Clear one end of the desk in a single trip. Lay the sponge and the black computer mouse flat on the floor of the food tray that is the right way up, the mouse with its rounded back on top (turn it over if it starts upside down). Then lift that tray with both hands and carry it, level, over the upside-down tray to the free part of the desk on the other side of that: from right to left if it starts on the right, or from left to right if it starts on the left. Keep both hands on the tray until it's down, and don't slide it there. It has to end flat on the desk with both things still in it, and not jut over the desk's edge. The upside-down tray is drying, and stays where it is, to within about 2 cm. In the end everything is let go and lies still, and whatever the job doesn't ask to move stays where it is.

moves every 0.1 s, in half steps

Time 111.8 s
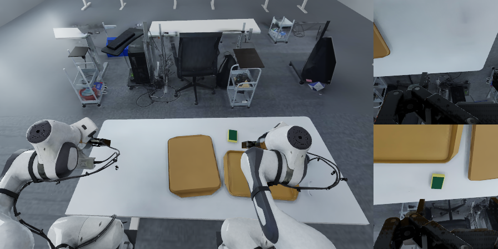C549 R581679370500587549400498502088e562636221 L401680373501587549400500502088e409637222

R502516522496502500500
R502532542492502501500
R504544562490502501500
R504540562492504501500
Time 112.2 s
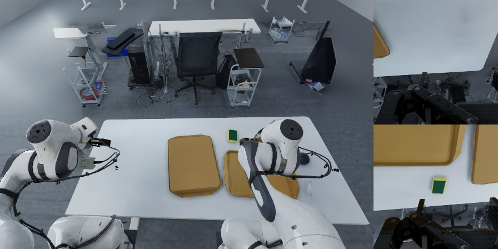C549 R582686379500590544400498504088e563626231 L401680373501587549400500502088e409637222

R503536556492504501500
R501538556492504501500
R503538558490502501500
R503540560490502501500
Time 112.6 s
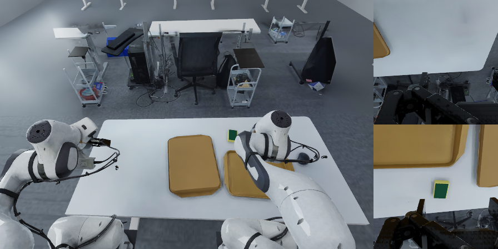C549 R582694388501592539400498506088e565617246 L401680373501587549400500502088e409637222

R503538558490504503500
R501538558492504503500
R501538556492504501500
R501538558492504501500
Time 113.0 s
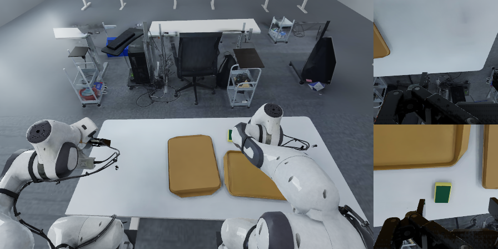C549 R583704401501595532400498509088e567610267 L401680373501587549400500502088e409637222

R503540558490502501500
R505540560490502501500
R503540558490504501500
R501538558492504501500
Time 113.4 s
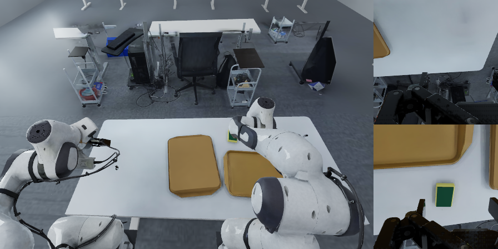C549 R584712413501597525401498511088e568609286 L401680373501587549400500502088e409637222

R503538556492504501500
R505540558490504501500
R503540558490502501500
R501540558490502501500
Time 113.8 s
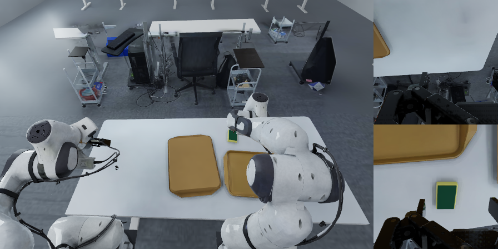C549 R585721424501598518401498513088e570612303 L401680373501587549400500502088e409637222

R503538556490504501500
R503538556490504501500
R503538558490504501500
R503540558490504501500
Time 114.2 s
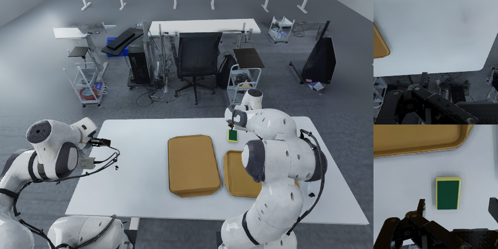C549 R585730435501599511401499516088e571618319 L401680373501587549400500502088e409637222

R503540558490504501500
R503540558490502501500
R503542556490502503500
R503542554488504503500
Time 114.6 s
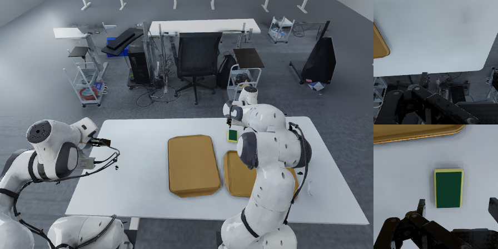C549 R586738445500600505402499517088e572626332 L401680373501587549400500502088e409637222

R503524534492504501500
R502520526
R502522520496502500500
R502532524
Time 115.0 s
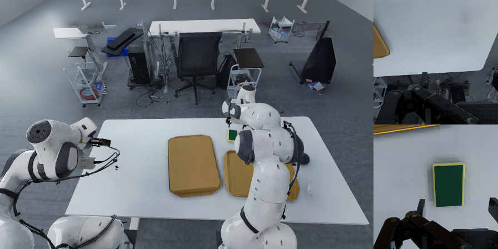C549 R586744452499600500402499519088e572633340 L401680373501587549400500502088e409637222

R502526522
R501514512
R501512506
R501518506
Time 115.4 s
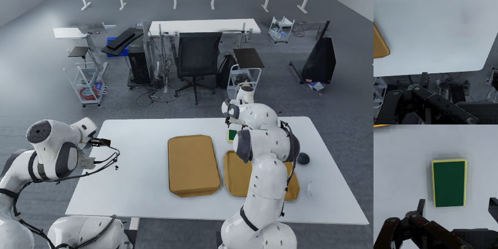C549 R586748454499600500402500519088e572637344 L401680373501587549400500502088e409637222

R501518508
R501512508
R501512506
R501516506
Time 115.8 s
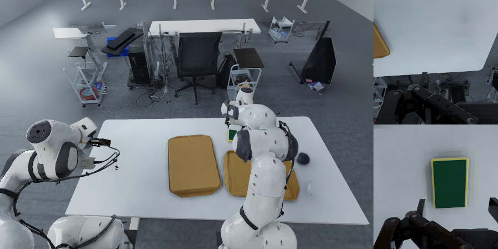C549 R586751455499600500402500519088e573639345 L401680373501587549400500502088e409637222

R500512504
R500502504
hold
hold
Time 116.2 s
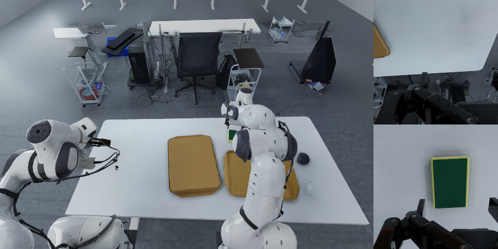C549 R586752455499600500402499520088e573640346 L401680373501587549400500502088e409637222

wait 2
R502524498498498500500
R504546496498494500500
R504540498
R504532502
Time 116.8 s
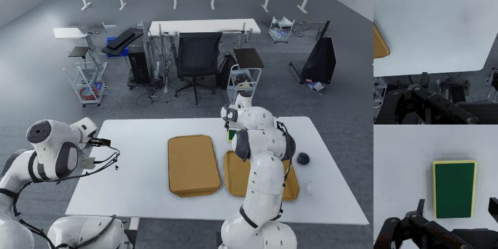C549 R587759455499600499402499517088e573643348 L401680373501587549400500502088e409637222

R502524498
R500534498
R502530502
R500518502
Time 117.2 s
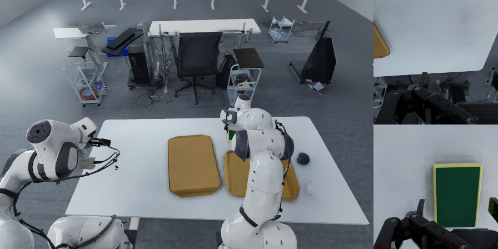C549 R587765454499600499401500517088e573644349 L401680373501587549400500502088e409637222

R500514502
R500518502
R502520504
R502514504
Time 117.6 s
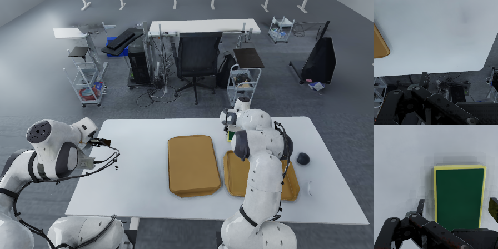C549 R587768454499600499401500517088e573646350 L401680373501587549400500502088e409637222

R500512502
R500512502
R500508502
hold
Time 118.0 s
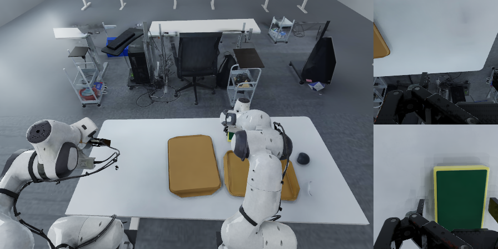C549 R587770454499600499401500517088e574647351 L401680373501587549400500502088e409637222

hold
hold
hold
R500500500500498500460
R500500500500498500460
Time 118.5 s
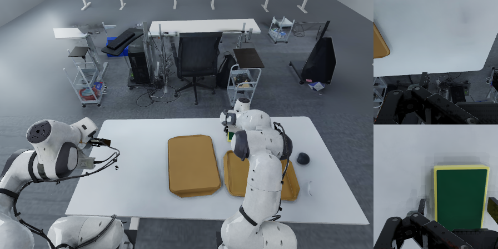C549 R587769454499600499401499517085e574647351 L401680373501587549400500502088e409637222

R500500500500500500460
R500500500500500500460
R500500500500500500460
R500500500500500500460
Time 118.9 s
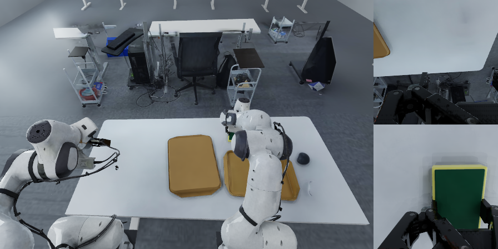C549 R587769454499600499401499516057e574646350 L401680373501587549400500502088e409637222

R500468500500500500460
R500436500500500500460
R502420482
R507430463
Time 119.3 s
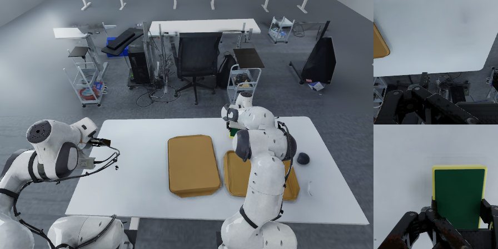C549 R587758454499600499401499516057e573641347 L401680373501587549400500502088e409637222

R511466445
R515484438500496500490
R514498432
R516500432
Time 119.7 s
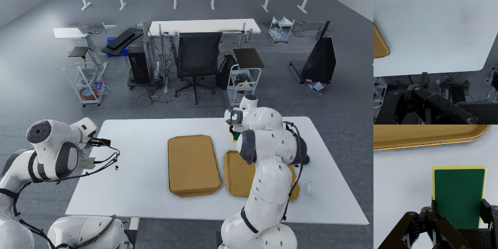C549 R590754440499600499401499515057e574631338 L401680373501587549400500502088e409637222

R514500430502498498490
R514500430
R514500430502496500490
R514498432
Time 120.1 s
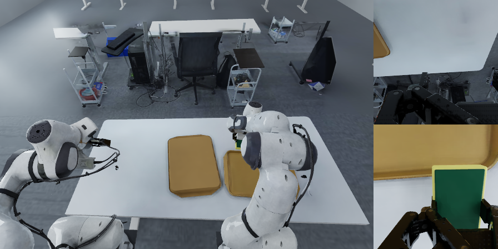C549 R593754426499600499401499513057e574624329 L401680373501587549400500502088e409637222

R514498432
R512500433500498500490
R512500433
R516500432500498500490
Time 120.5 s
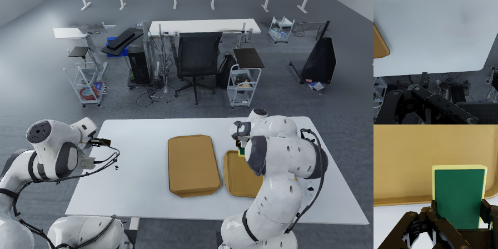C549 R596753413499600499401499511057e574619320 L401680373501587549400500502088e409637222

R514498432500496500490
R514500432
R514502432502498498490
R514504432
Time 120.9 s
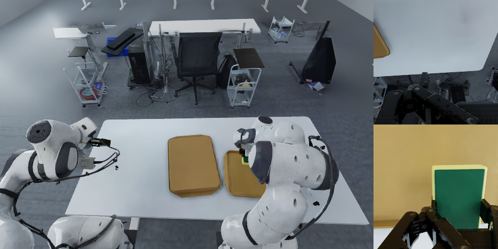C549 R599754399499600499400499509057e574615312 L401680373501587549400500502088e409637222

R512516437502498500490
R511526447
R509524469
R503526488
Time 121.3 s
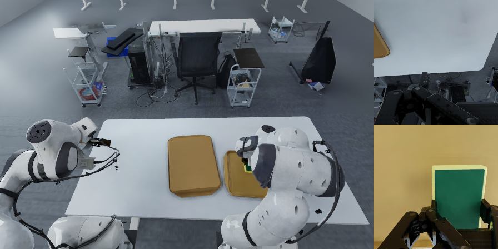C549 R601758390499600500400499508057e575613309 L401680373501587549400500502088e409637222

R500530498
R500538498
R500532500
R500514500
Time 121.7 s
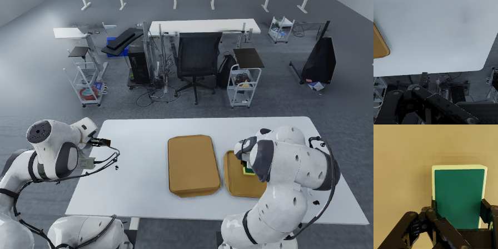C549 R601764389499600500400499508057e576615314 L401680373501587549400500502088e409637222

R500512500
R500514500
R500518500
R500516502
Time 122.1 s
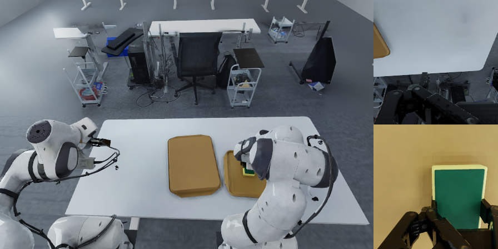C549 R601767389499600500400499508057e576616315 L401680373501587549400500502088e409637222

R500512502
R500510502
R500510500
R500506500
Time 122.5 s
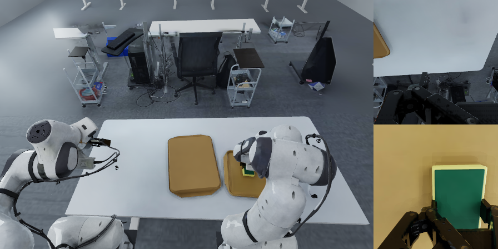C549 R601769389499600500400499508057e576617317 L401680373501587549400500502088e409637222

hold
hold
hold
R500500500500498500531
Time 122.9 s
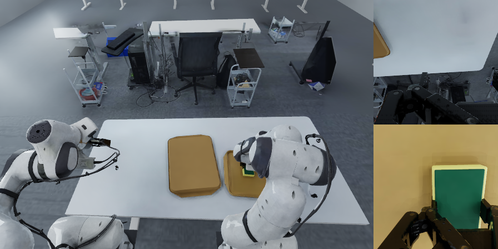C549 R601769389499600500400499508057e576617317 L401680373501587549400500502088e409637222

R500500500500498500531
R500500500500500500531
R500498500500500500524
R500466500500500500514
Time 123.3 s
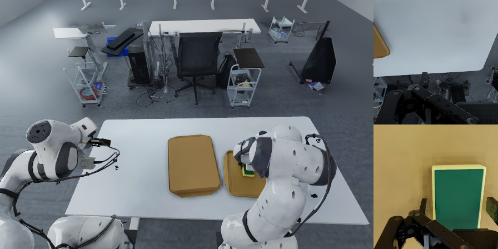C549 R601768390499600500400499508085e576617316 L401680373501587549400500502088e409637222

R500432500500500500505
R520422500498504500500
R540442500498508498500
R563482508498508498500
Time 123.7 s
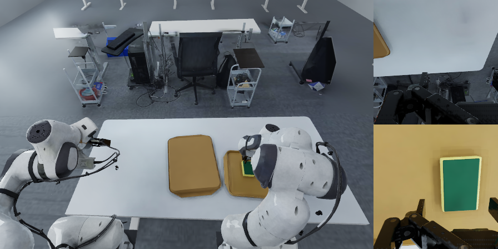C549 R606755391499600500401499511088e575613308 L401680373501587549400500502088e409637222

R568496514498508500500
R570500516498510500500
R568498516498510500500
R566496514498510500500
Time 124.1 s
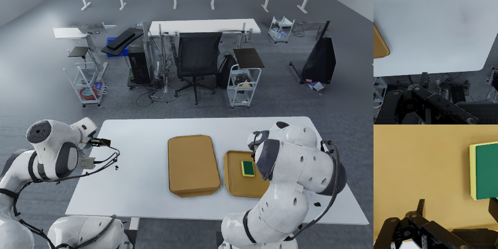C549 R619755393500600500402500517088e579615312 L401680373501587549400500502088e409637222

R568496514500510500500
R570496514500510500500
R567498512498510500500
R566496514498510502500
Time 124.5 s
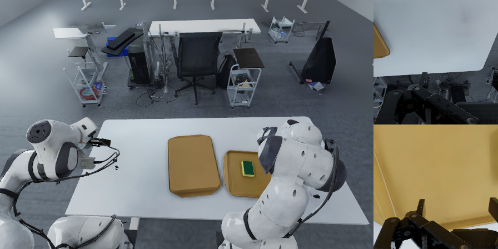C549 R635754396499600500403500526088e583618317 L401680373501587549400500502088e409637222

R568496516500510500500
R570496514500510500500
R568498514498510500500
R568496514498510502500
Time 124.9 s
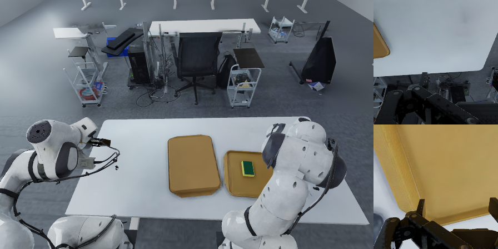C549 R649754399499600500406499533088e588622322 L401680373501587549400500502088e409637222

R568496516498510500500
R568496514500510500500
R568496516500510500500
R570496514498510502500
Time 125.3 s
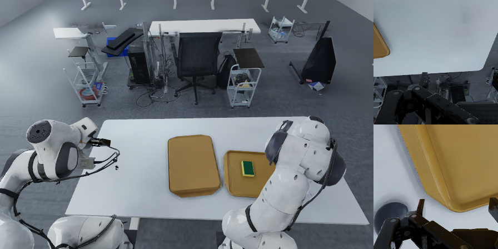C549 R661753402500600500408499540088e593627326 L401680373501587549400500502088e409637222

R570496514498510500500
R568496516498510500500
R568496516500510500500
R568494516500510502500
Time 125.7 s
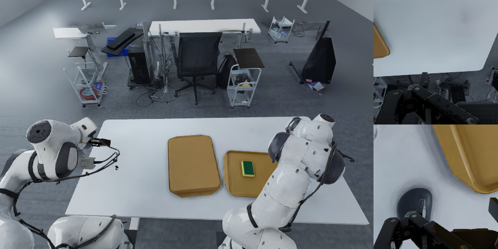C549 R678753405499600500412499547088e600634331 L401680373501587549400500502088e409637222

R570494514500510500500
R539498509
R531498509498504500500
R533496509498506500500
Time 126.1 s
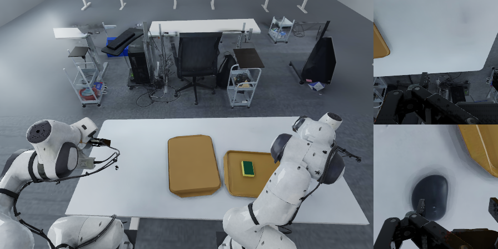C549 R687752407499600500414499551088e605639333 L401680373501587549400500502088e409637222

R543494508498506500500
R528498503
R519498506500504500500
R517496507
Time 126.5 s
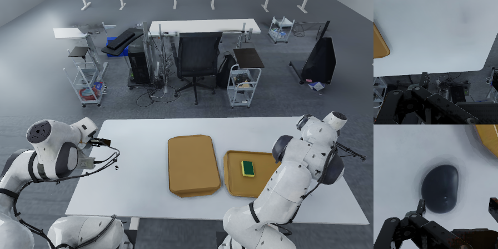C549 R693752409499600500416499554088e608643335 L401680373501587549400500502088e409637222

R520498502
R516498503498502500500
R514496505
R514496505498504500500
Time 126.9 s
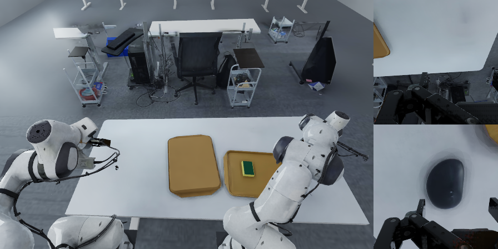C549 R696752409499600500417499555088e610646336 L401680373501587549400500502088e409637222

R516498501
R510498501
R504498502
hold
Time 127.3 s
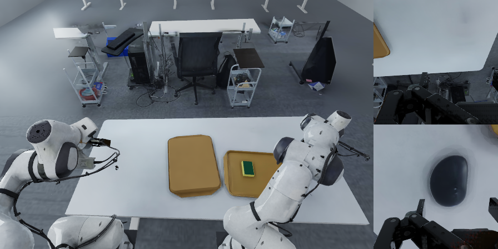C549 R698752410499600500417499556088e611648336 L401680373501587549400500502088e409637222

hold
hold
R502522496
R503546490
R503540492
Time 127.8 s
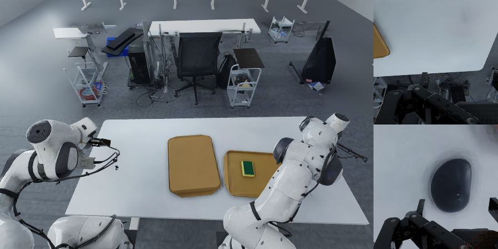C549 R698758408499600499417500556088e612650337 L401680373501587549400500502088e409637222

R504532496
R500524500502502500500
R500534498
R502530498
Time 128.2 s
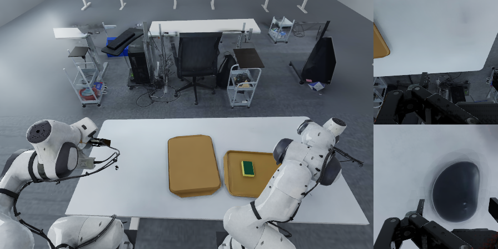C549 R698764408499600500418499557088e613652338 L401680373501587549400500502088e409637222

R500518500
R500512502
R500516500
R502516500
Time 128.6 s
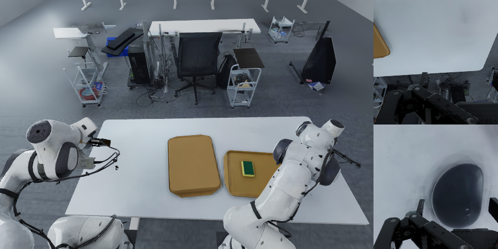C549 R698767408499600500418499557088e613654338 L401680373501587549400500502088e409637222

R500514502
R500514502
R502514502
R502506502
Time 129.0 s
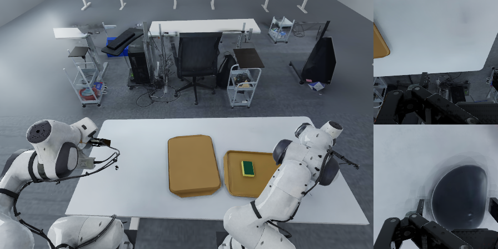C549 R698770408499600500418499557088e614655339 L401680373501587549400500502088e409637222

hold
hold
hold
hold
hold
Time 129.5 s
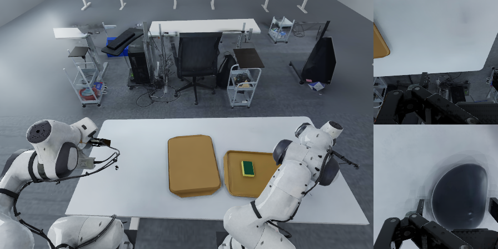C549 R698770408499600500418499557088e614655339 L401680373501587549400500502088e408637223

R500500498500500500460 L524512502496500498500
R500500498498500500460 L549522504494502497500
R500500500500500500460 L567530508492502497495
R500498500500500500460 L563528508492502497495
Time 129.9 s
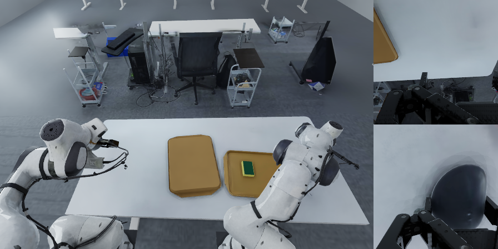C549 R698770408499600500418499557072e614655339 L411684373503590544400502503085e407634225

R500500500500500500460 L561528507492502497492
R500498500500500500460 L563528506494500497500
R500468500500500500460 L561528507494500497495
R498438500 L559528507492502497500
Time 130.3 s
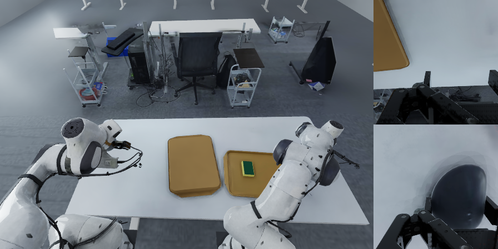C549 R698767408499600500418499557072e613654338 L424691374506592539400504504078e405630230

R498442496 L539516507494502497500
R483454487498498500490 L543516508496500496500
R470464483498494498490 L551520506494500497500
R448464479500488498490 L567530506492502497494
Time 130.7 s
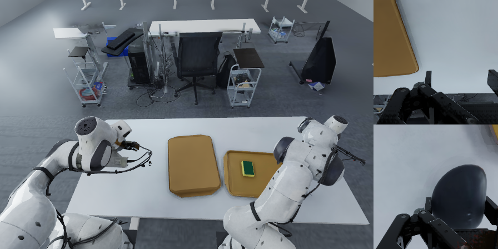C549 R694756406498600500416498554072e610645335 L433695375508593535400507505077e405626235

R437474473500486498490 L565530510492502497494
R437500467500486498490 L563526508492502497493
R439506471500484498490 L565526506492500497500
R437500471500484498490 L565526508492500497495
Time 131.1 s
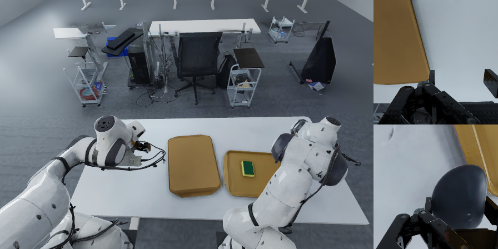C549 R682755401498600500411499545072e603635330 L445700376511595529401509505069e405620244

R437496471500486498490 L563528508492502497500
R437500471500486498490 L563528508491502495495
R437500471500486498490 L565528508493502495500
R439500471500486498490 L565528506494502497495
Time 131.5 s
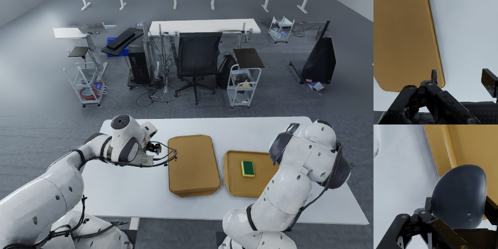C549 R669755396499600499406499535072e597627325 L458706377514596523401513506064e407614254

R437498471502486500490 L565528506492500497500
R437500471502486500490 L565526508492500497494
R439500471500486498490 L565526510491502495500
R437500471500486498490 L565528508491502495495
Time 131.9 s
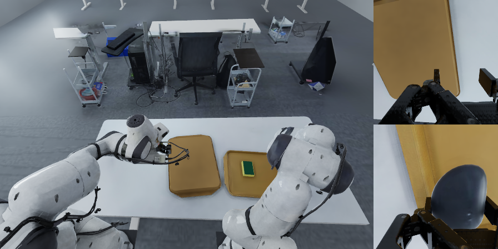C549 R653755389499600499403499523072e590620318 L473713378517597517402516507058e411610267

R437498473500486498490 L563528506491502495500
R439498471502486500490 L565528506492502497495
R437502471500486498490 L565528506492502497500
R439516473500486498490 L565528508492502497495
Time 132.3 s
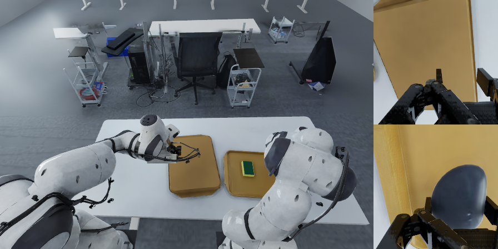C549 R640755383499600499401499512072e585616312 L486719379520598510402519507052e416609279

R444526477500486498490 L565528508492500497500
R469546487502494500490 L565528508492500497495
R487558493 L565526506491502495500
R502544500 L539516505496502496500
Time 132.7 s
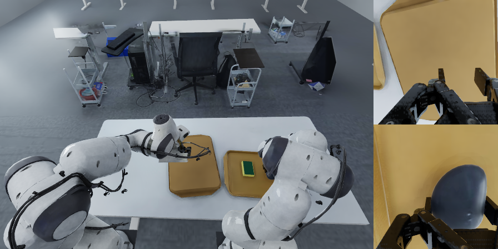C549 R633764380499600499400499508072e585617313 L498725380522597505403522507046e422609291

R502528504 L533514505496502498500
R502514504 L532512503496500498500
R502520502 L541518504
R502520502 L528514503496500498500
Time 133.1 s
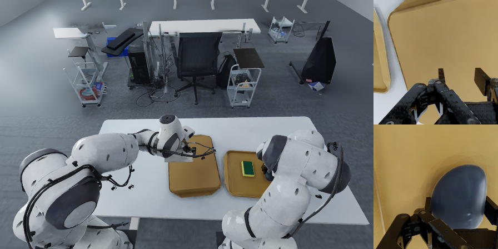C549 R633768380499600499400499508072e586619317 L504727381523597502403523507046e425610296

R502508504 L518508502498500498495
R502500504 L518504502498500498495
R502500502 L520508500
R502502502 L518508502498502498500
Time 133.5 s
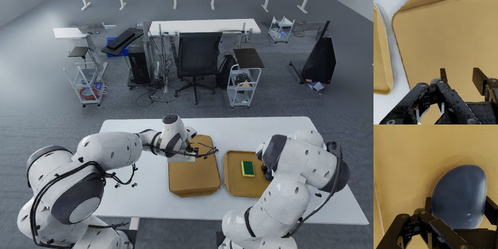C549 R634769381499600499400499508072e587619318 L508729381524597501403524507041e427611299

R502504502 L516506503
R502504502 L514506503498500498500
R502504502 L516506501
L512504501
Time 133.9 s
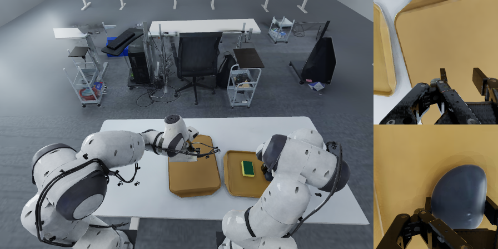C549 R633770380499600499400499508072e587620318 L510730382525597500403525507041e428611301

L506502501
hold
hold
hold
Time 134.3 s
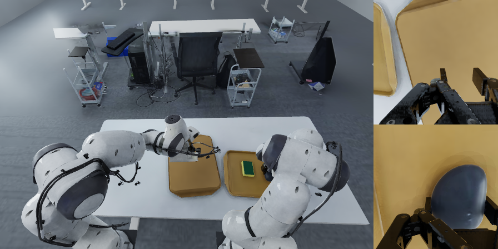C549 R634770381499600499400499508072e587620318 L510730382525597500403525507041e429612301

hold
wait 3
R500500500500500500517 L522510502
R500500500500500500517 L545520504
R500498500500500500517 L563528504
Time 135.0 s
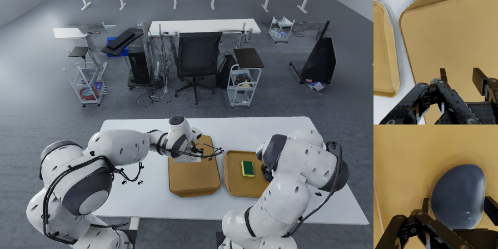C549 R634770381499600499400499508078e587620318 L514732382525597500403525507041e431613304

R500498500500500500510 L559526507
R500470500 L553522507
R500440498 L553522507
R498444496 L535516505
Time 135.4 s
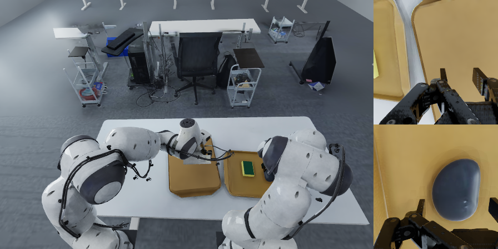C549 R634762381499600500400499508088e585617314 L527738383525597499403525507041e438617312

R513456491498500502495 L537516505
R530468493499500506495 L543516504
R554468493499500510488 L561526505
R562476493499500514492 L561530509
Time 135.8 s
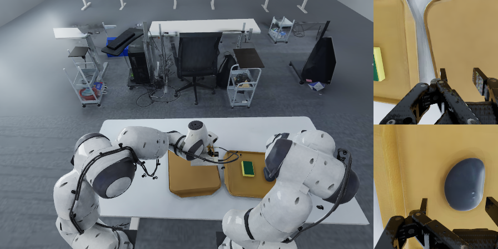C549 R640756380495600500400495508081e585616310 L535742383525597499403525507041e442621317

R564494494501500514485 L555524511
R564498496501498514492 L555522509
R564492496501498514483 L557524505
R562490496499500514488 L555526507
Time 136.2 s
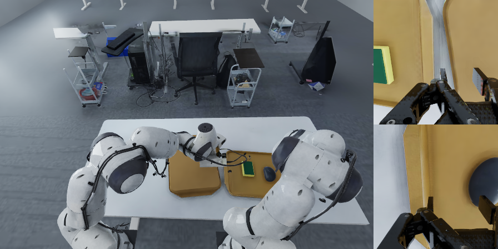C549 R655754379485599501402485508063e593619314 L548748385525597499403525507041e450628323

R538496499499500508492 L533514507
R530498499499500508490 L527510506
R528496498501500506492 L524510504
R538492497501500508492 L534514503
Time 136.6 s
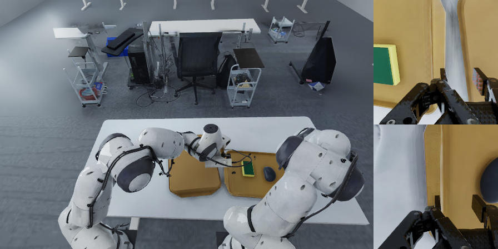C549 R663753379479598501402479508049e597622316 L555751386525597500403525507041e454632325

R528496496 L524512502
R516498501499500506493 L514506505
R514498499498500504493 L512502505
R518498496500500504495 L516506503
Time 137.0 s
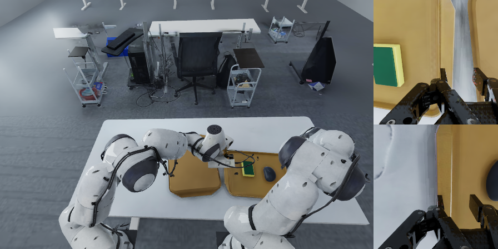C549 R666753379476597501403476508042e600625317 L558753386525597500403525507041e457634326

R516498497 L514508501
R512498499500500504500 L510504501
R514496499 L510504503
R516498497498500504500 L512504503
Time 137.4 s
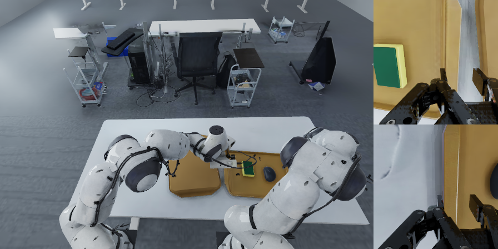C549 R670753378474597502404474508042e603626318 L561754386525597500403525507041e458636327

R508498497 L508504501
hold
hold
hold
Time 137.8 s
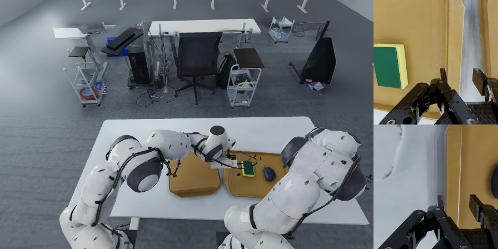C549 R671753378473596502404473507042e603627318 L562755386525597500403525507041e459637328

hold
hold
hold
hold
R494518499 L506518499
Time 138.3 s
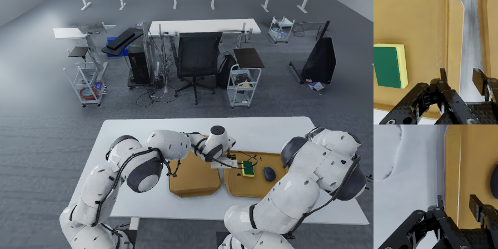C549 R671752378473596501404473508042e603627318 L562754386525597500403525507041e459637327

R490538499 L510536499
R492534503 L512534501
R494528505 L512528503
R494520505 L508520503
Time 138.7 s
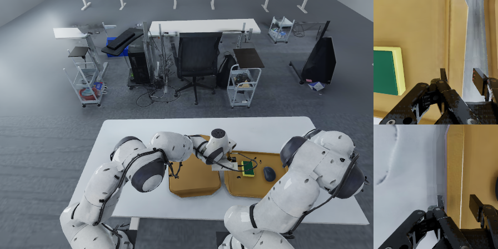C549 R669759378473596501404473508042e604628320 L563761386524597499403524507041e462641329

R492528503 L508528501
R494526505 L510526501
R496518504 L508516501
R498514502 L506512501
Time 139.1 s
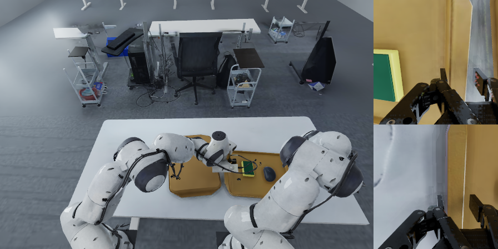C549 R667763378473596501404473508042e605629321 L564765386524597499403524507041e464644330

R496518502 L506516501
R496520502 L508518503
R496516504 L508516503
R498512502 L506512501
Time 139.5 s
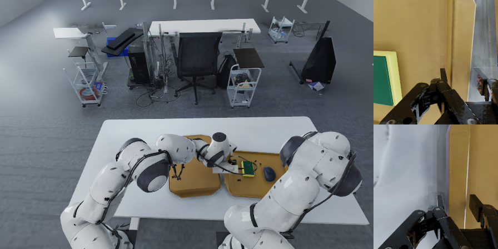C549 R667766378473596501404473508042e605630322 L565768386524597499403524507041e465645331

R498508502 L504508502
R500504502 L502504502
R500502504
hold
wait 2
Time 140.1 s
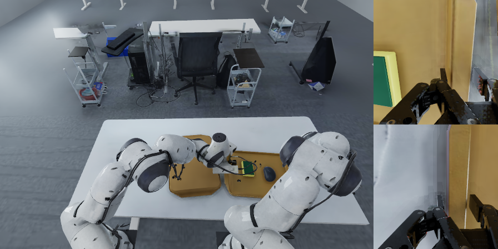C549 R666766378474596501404474508042e605630322 L565768386524597499403524507041e465646331

hold
R502502500500500500460 L502500500498500500460
R502500500500500500460 L502498500498500500460
R500500500500500500461 L502498500498500500461
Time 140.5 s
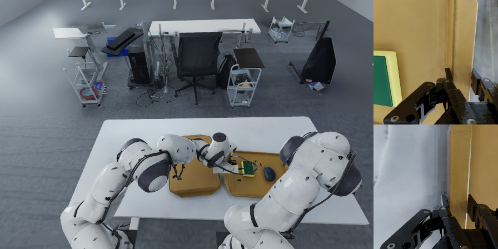C549 R666766378473596501404473508028e606631322 L566768386524597499403524507028e465646331

R500500500500500500471 L500500500500500500471
R502500500500500500473 L498502500500500500473
R502500500500500500473 L498502500500500500473
R500478500500500500473 L500478500500500500473
R500456500 L500456502
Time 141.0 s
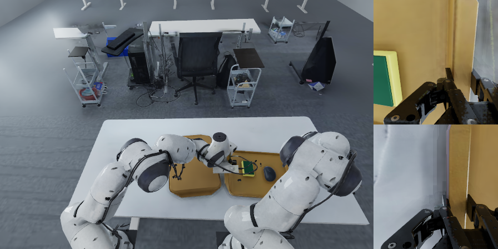C549 R667765378473596501404473508027e605630322 L566766386525597499403525507027e465646330

R498440498 L498440500
R498444496 L498444498
R498476496 L498476496
R498494496 L498496496
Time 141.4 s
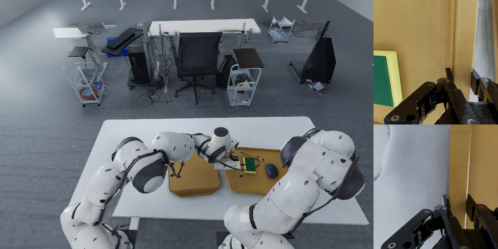C549 R667756379473596502404473508027e603627319 L566758387524597500403524507027e463641328

L498502496
hold
R500496498
R500496498
hold
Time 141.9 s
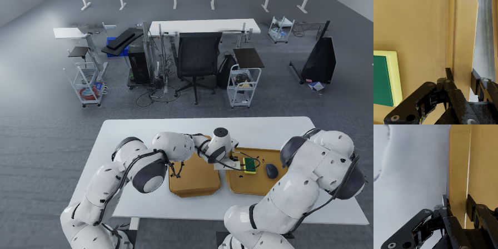C549 R666757378473596501404473508027e602626318 L566758386525597499403525507027e462641328

hold
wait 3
R494468501 L494468501
R490438501 L490438501
R468430501 L468430501
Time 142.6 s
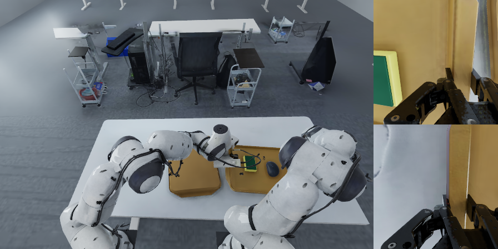C549 R665748379473596501404473508027e599623316 L564750387525597499403525507027e460637327

R450452498 L450450498
R432486502 L432486498
R430494504 L430498500
R430498504 L430500500
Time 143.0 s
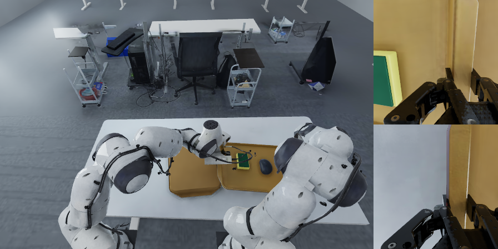C549 R653744379473596501404473508027e593618311 L552746387524597499403524506027e452630324

R430500502 L430500498
R430500504 L430502498
R430498504502498500490 L430500500
R432498506 L430500500
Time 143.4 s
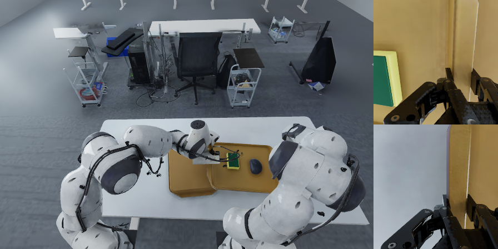C549 R636744379473596500404473507027e585614306 L536745387524597499403524506027e444623320

R430500504 L430500500500500498490
R430500504 L430502500
R430500506 L430500500
R432500506 L432498500
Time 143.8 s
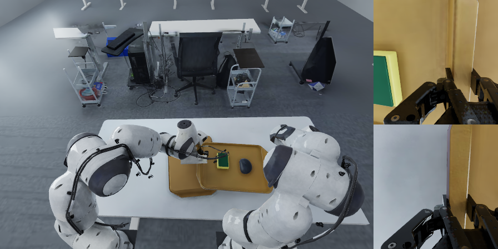C549 R621744380473596500404473506027e580612301 L521746387525597499403525506027e438619316

R432500506 L432498500500498500490
R432500506 L432498500
R430500506 L430498500
R430500506 L430500500
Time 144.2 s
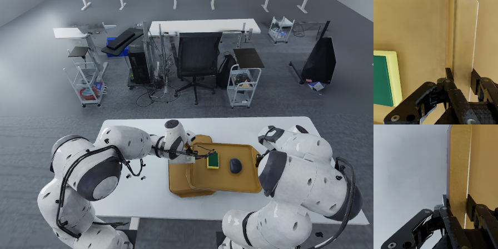C549 R607744380473596500404473506027e575610297 L506746387524597499403524505027e432615312

R430500508 L430500500
R432500508502500498490 L432498500
R430498508 L430498500
R430500506 L430498500
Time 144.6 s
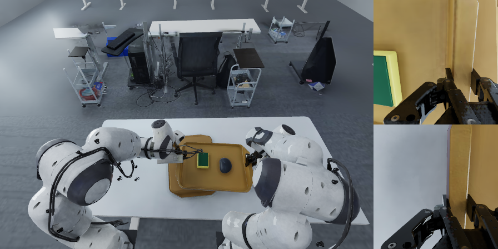C549 R592744381473596500404473506027e571609293 L491746387525597499403525505027e428613307

R430500506 L430498500
R430500508 L430498500
R430500508 L430498500502500500490
R432500508502500500490 L432498500
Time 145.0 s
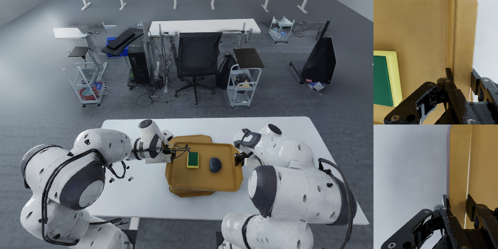C549 R577744381473596500404474505027e567609290 L476746387525597499403525504027e424611303

R432500508 L432498500
R430500508 L432498502
R428500508 L430498502500500500490
R430500506 L430498500
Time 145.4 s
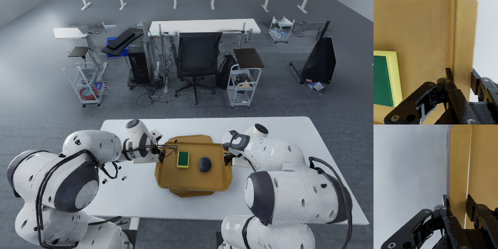C549 R562744382473596500404473505027e565609289 L461746388524597499403524504027e420610299

R430498508502500500490 L430498500
R430498508 L430498500
R428500508 L428498500
R430500508 L430498500
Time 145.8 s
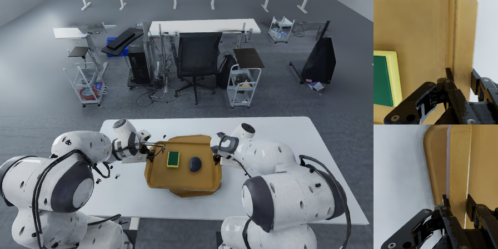C549 R547744382474596500404474505027e563609289 L446746388525597500403525504027e417610297

R429502510500498500490 L430498500500498500490
R429502510 L430498500
R429502510 L428498502
R428502506 L428498504
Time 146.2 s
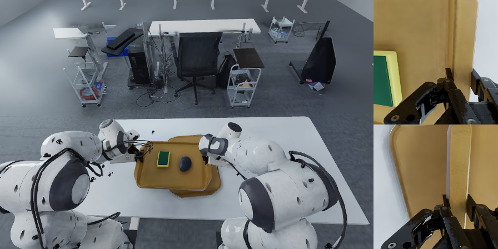C549 R533744383474597500404474503027e561609291 L432746387525597499403525502027e415609296

R428502506 L428498504
R428502508 L428498504
R428500508 L428496504
R428500508 L428498504
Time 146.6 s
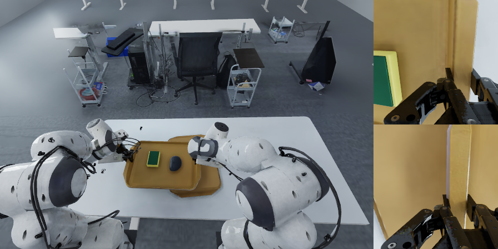C549 R518743384474596500404474503027e559610294 L417746388525597500403525502027e412609296

R428502508 L428498504
R429504510 L428500506
R429502510 L428500504
R429502510 L428500504
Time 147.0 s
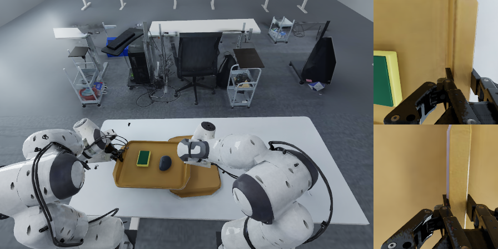C549 R505744384474596500404474503027e557611298 L404746388525597500403525502027e410610297

R429502510500500500490 L428498504500500500490
R429502510 L428498504
R428502508 L428498504
R428502508 L428500504
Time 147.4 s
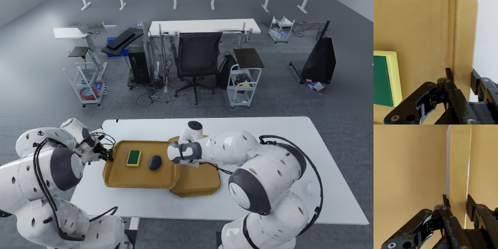C549 R488743385474597500404474503027e555613304 L387746388525597500403525502027e407610301

R426502509 L428500504
R429502510500500500490 L428500502
R428502508 L428498502
R428506508 L428502502500500500490
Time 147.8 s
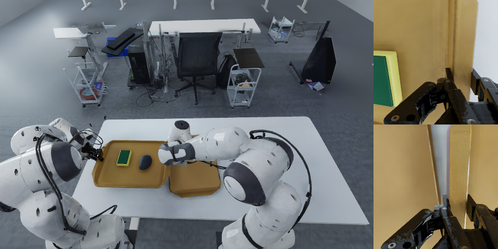C549 R473744386474597500403474502027e551616311 L372746388525597500403525501027e404612305

R426508509 L428506504
R431520510500500500490 L432518504
R435530512 L436526506
R453550510 L452546504
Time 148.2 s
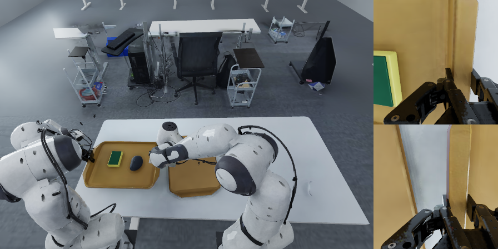C549 R460748386474597499403474502027e547620319 L359750388525597500403525501027e401615313

R467562509 L466558505
R487542507 L486540505
R495536507 L494534505
R499532506 L498530504
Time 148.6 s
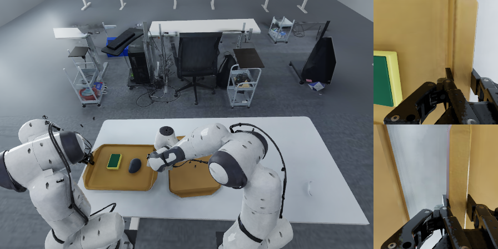C549 R457757387474597500403474502027e543625325 L356759389525597500403525501027e398618320

R498544504 L498544500
R498534504 L498532502
R499520508 L498518504
R497516506 L496514504
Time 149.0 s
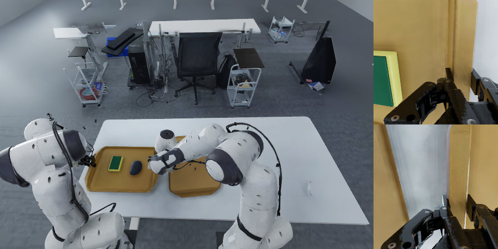C549 R457763387474597500403474502027e541628328 L356765388525597500403525501027e397621324

R496522504 L496520502
R498522504 L498520502
R499516506 L498514504
R499512506 L498510502
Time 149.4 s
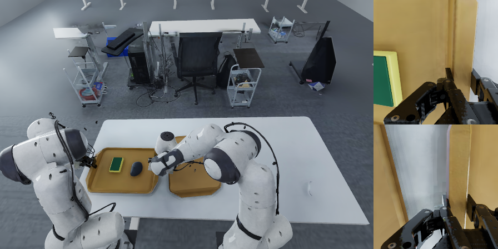C549 R457767386474597500403474502027e540629330 L356768388525597500403525501027e397622326

R496510504 L496508502
R498508504 L498506502
R498506504 L498506502
R498508504 L498506502
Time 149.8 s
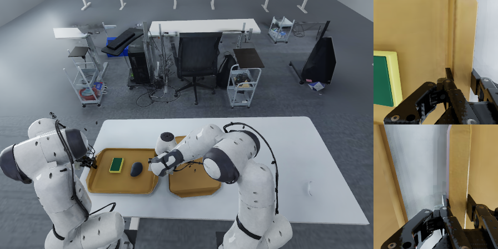C549 R457768386474597500403474502027e540630330 L356770388525597500403525501027e396623327

R496508504 L496506502
R497508506 L496506504
R499506506 L498504504
R498504504 L498502502
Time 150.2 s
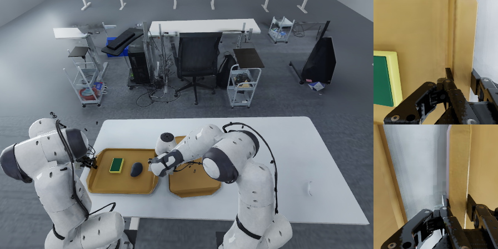C549 R457769387474597500403474502027e540631331 L356771389525597500403525501027e396623328

R498502504
R498502504
R498502504
R498502504
R498502504
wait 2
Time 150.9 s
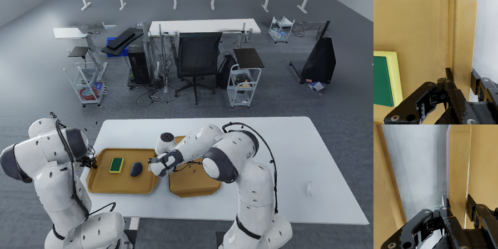C549 R457769387474597500403474502027e539631331 L356770389525597500403525501027e396623328

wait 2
R500502500 L500504500
L500508500
L500506500
L500506500
L500506500
L500506500
L500506500
L500506500
L500506500
L500506500
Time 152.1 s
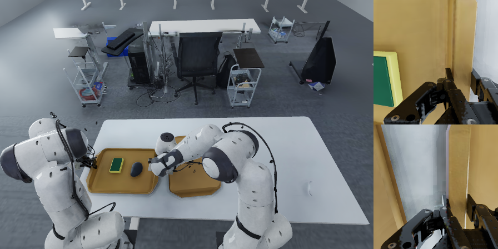C549 R457769387474597500403474502027e539631331 L356771389525597501403525501027e396623328

R500502500500498500517 L500502500500498500517
R500500500500498500517 L500500500500498500517
R500500500500498500517 L500498500500498500517
R500498498500498500510 L500498500500500500510
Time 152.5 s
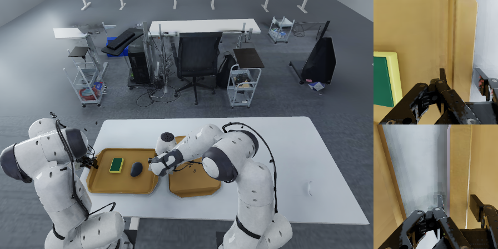C549 R457769388474597500403474502044e540631331 L356771389525597500403525501044e396623327

R506472495 L492472501
R514444495 L486446501
R524418494 L478418500
R527412492 L478412498
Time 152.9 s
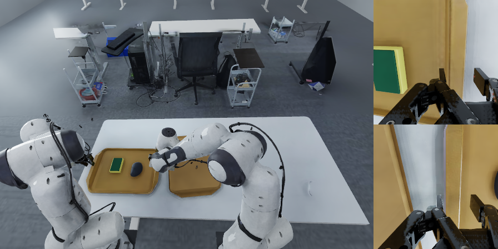C549 R460757388474597500403474502044e544625325 L353759389525597501403525502044e397619321

R525414492 L476416498
R525414490 L478416500
R519428490 L482430500
R515442491 L486442499
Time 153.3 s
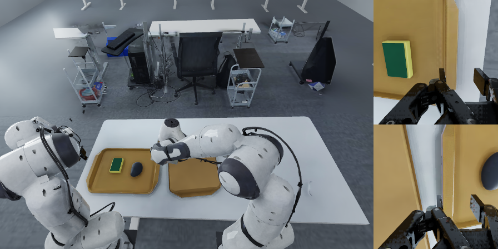C549 R464741388474597500403474502044e549618315 L348743389525597501403525502044e398616313

R507474493 L492472499
R503492494 L496492498
R499504494 L500502500
R500502496
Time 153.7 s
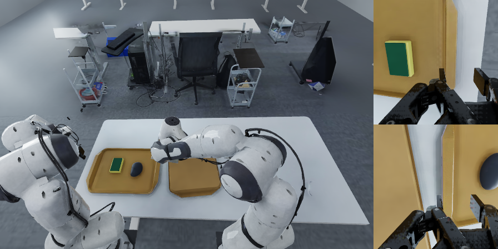C549 R465739387474597500403474502044e550616313 L348741389526597500403526501044e398615312

hold
hold
hold
hold
hold
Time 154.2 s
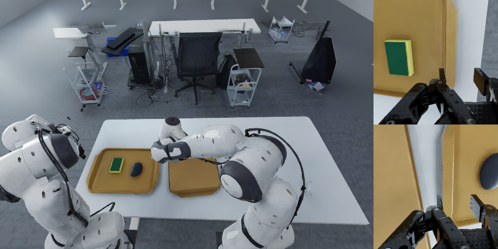C549 R465739387474597500403474501044e550616313 L348741389525597501403525501044e398615312

hold
hold
hold
hold
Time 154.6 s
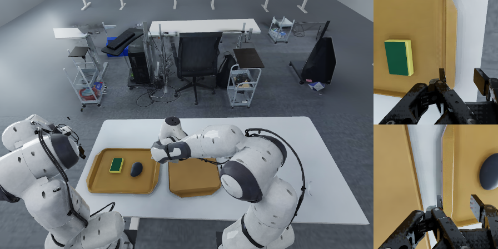C549 R465739387474597500403474501044e550616313 L348741389525597501403525501044e398615312

hold
hold
hold
hold
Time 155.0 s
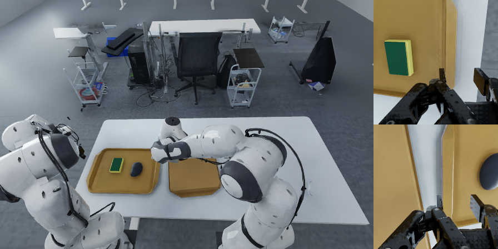C549 R465739387474597500403474501044e550616313 L348741389525597501403525501044e398615312

hold
hold
hold
hold
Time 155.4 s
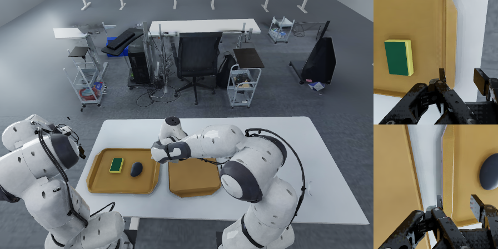C549 R465739387474597499403474501044e550616313 L348741389525597501403525501044e398615312

done
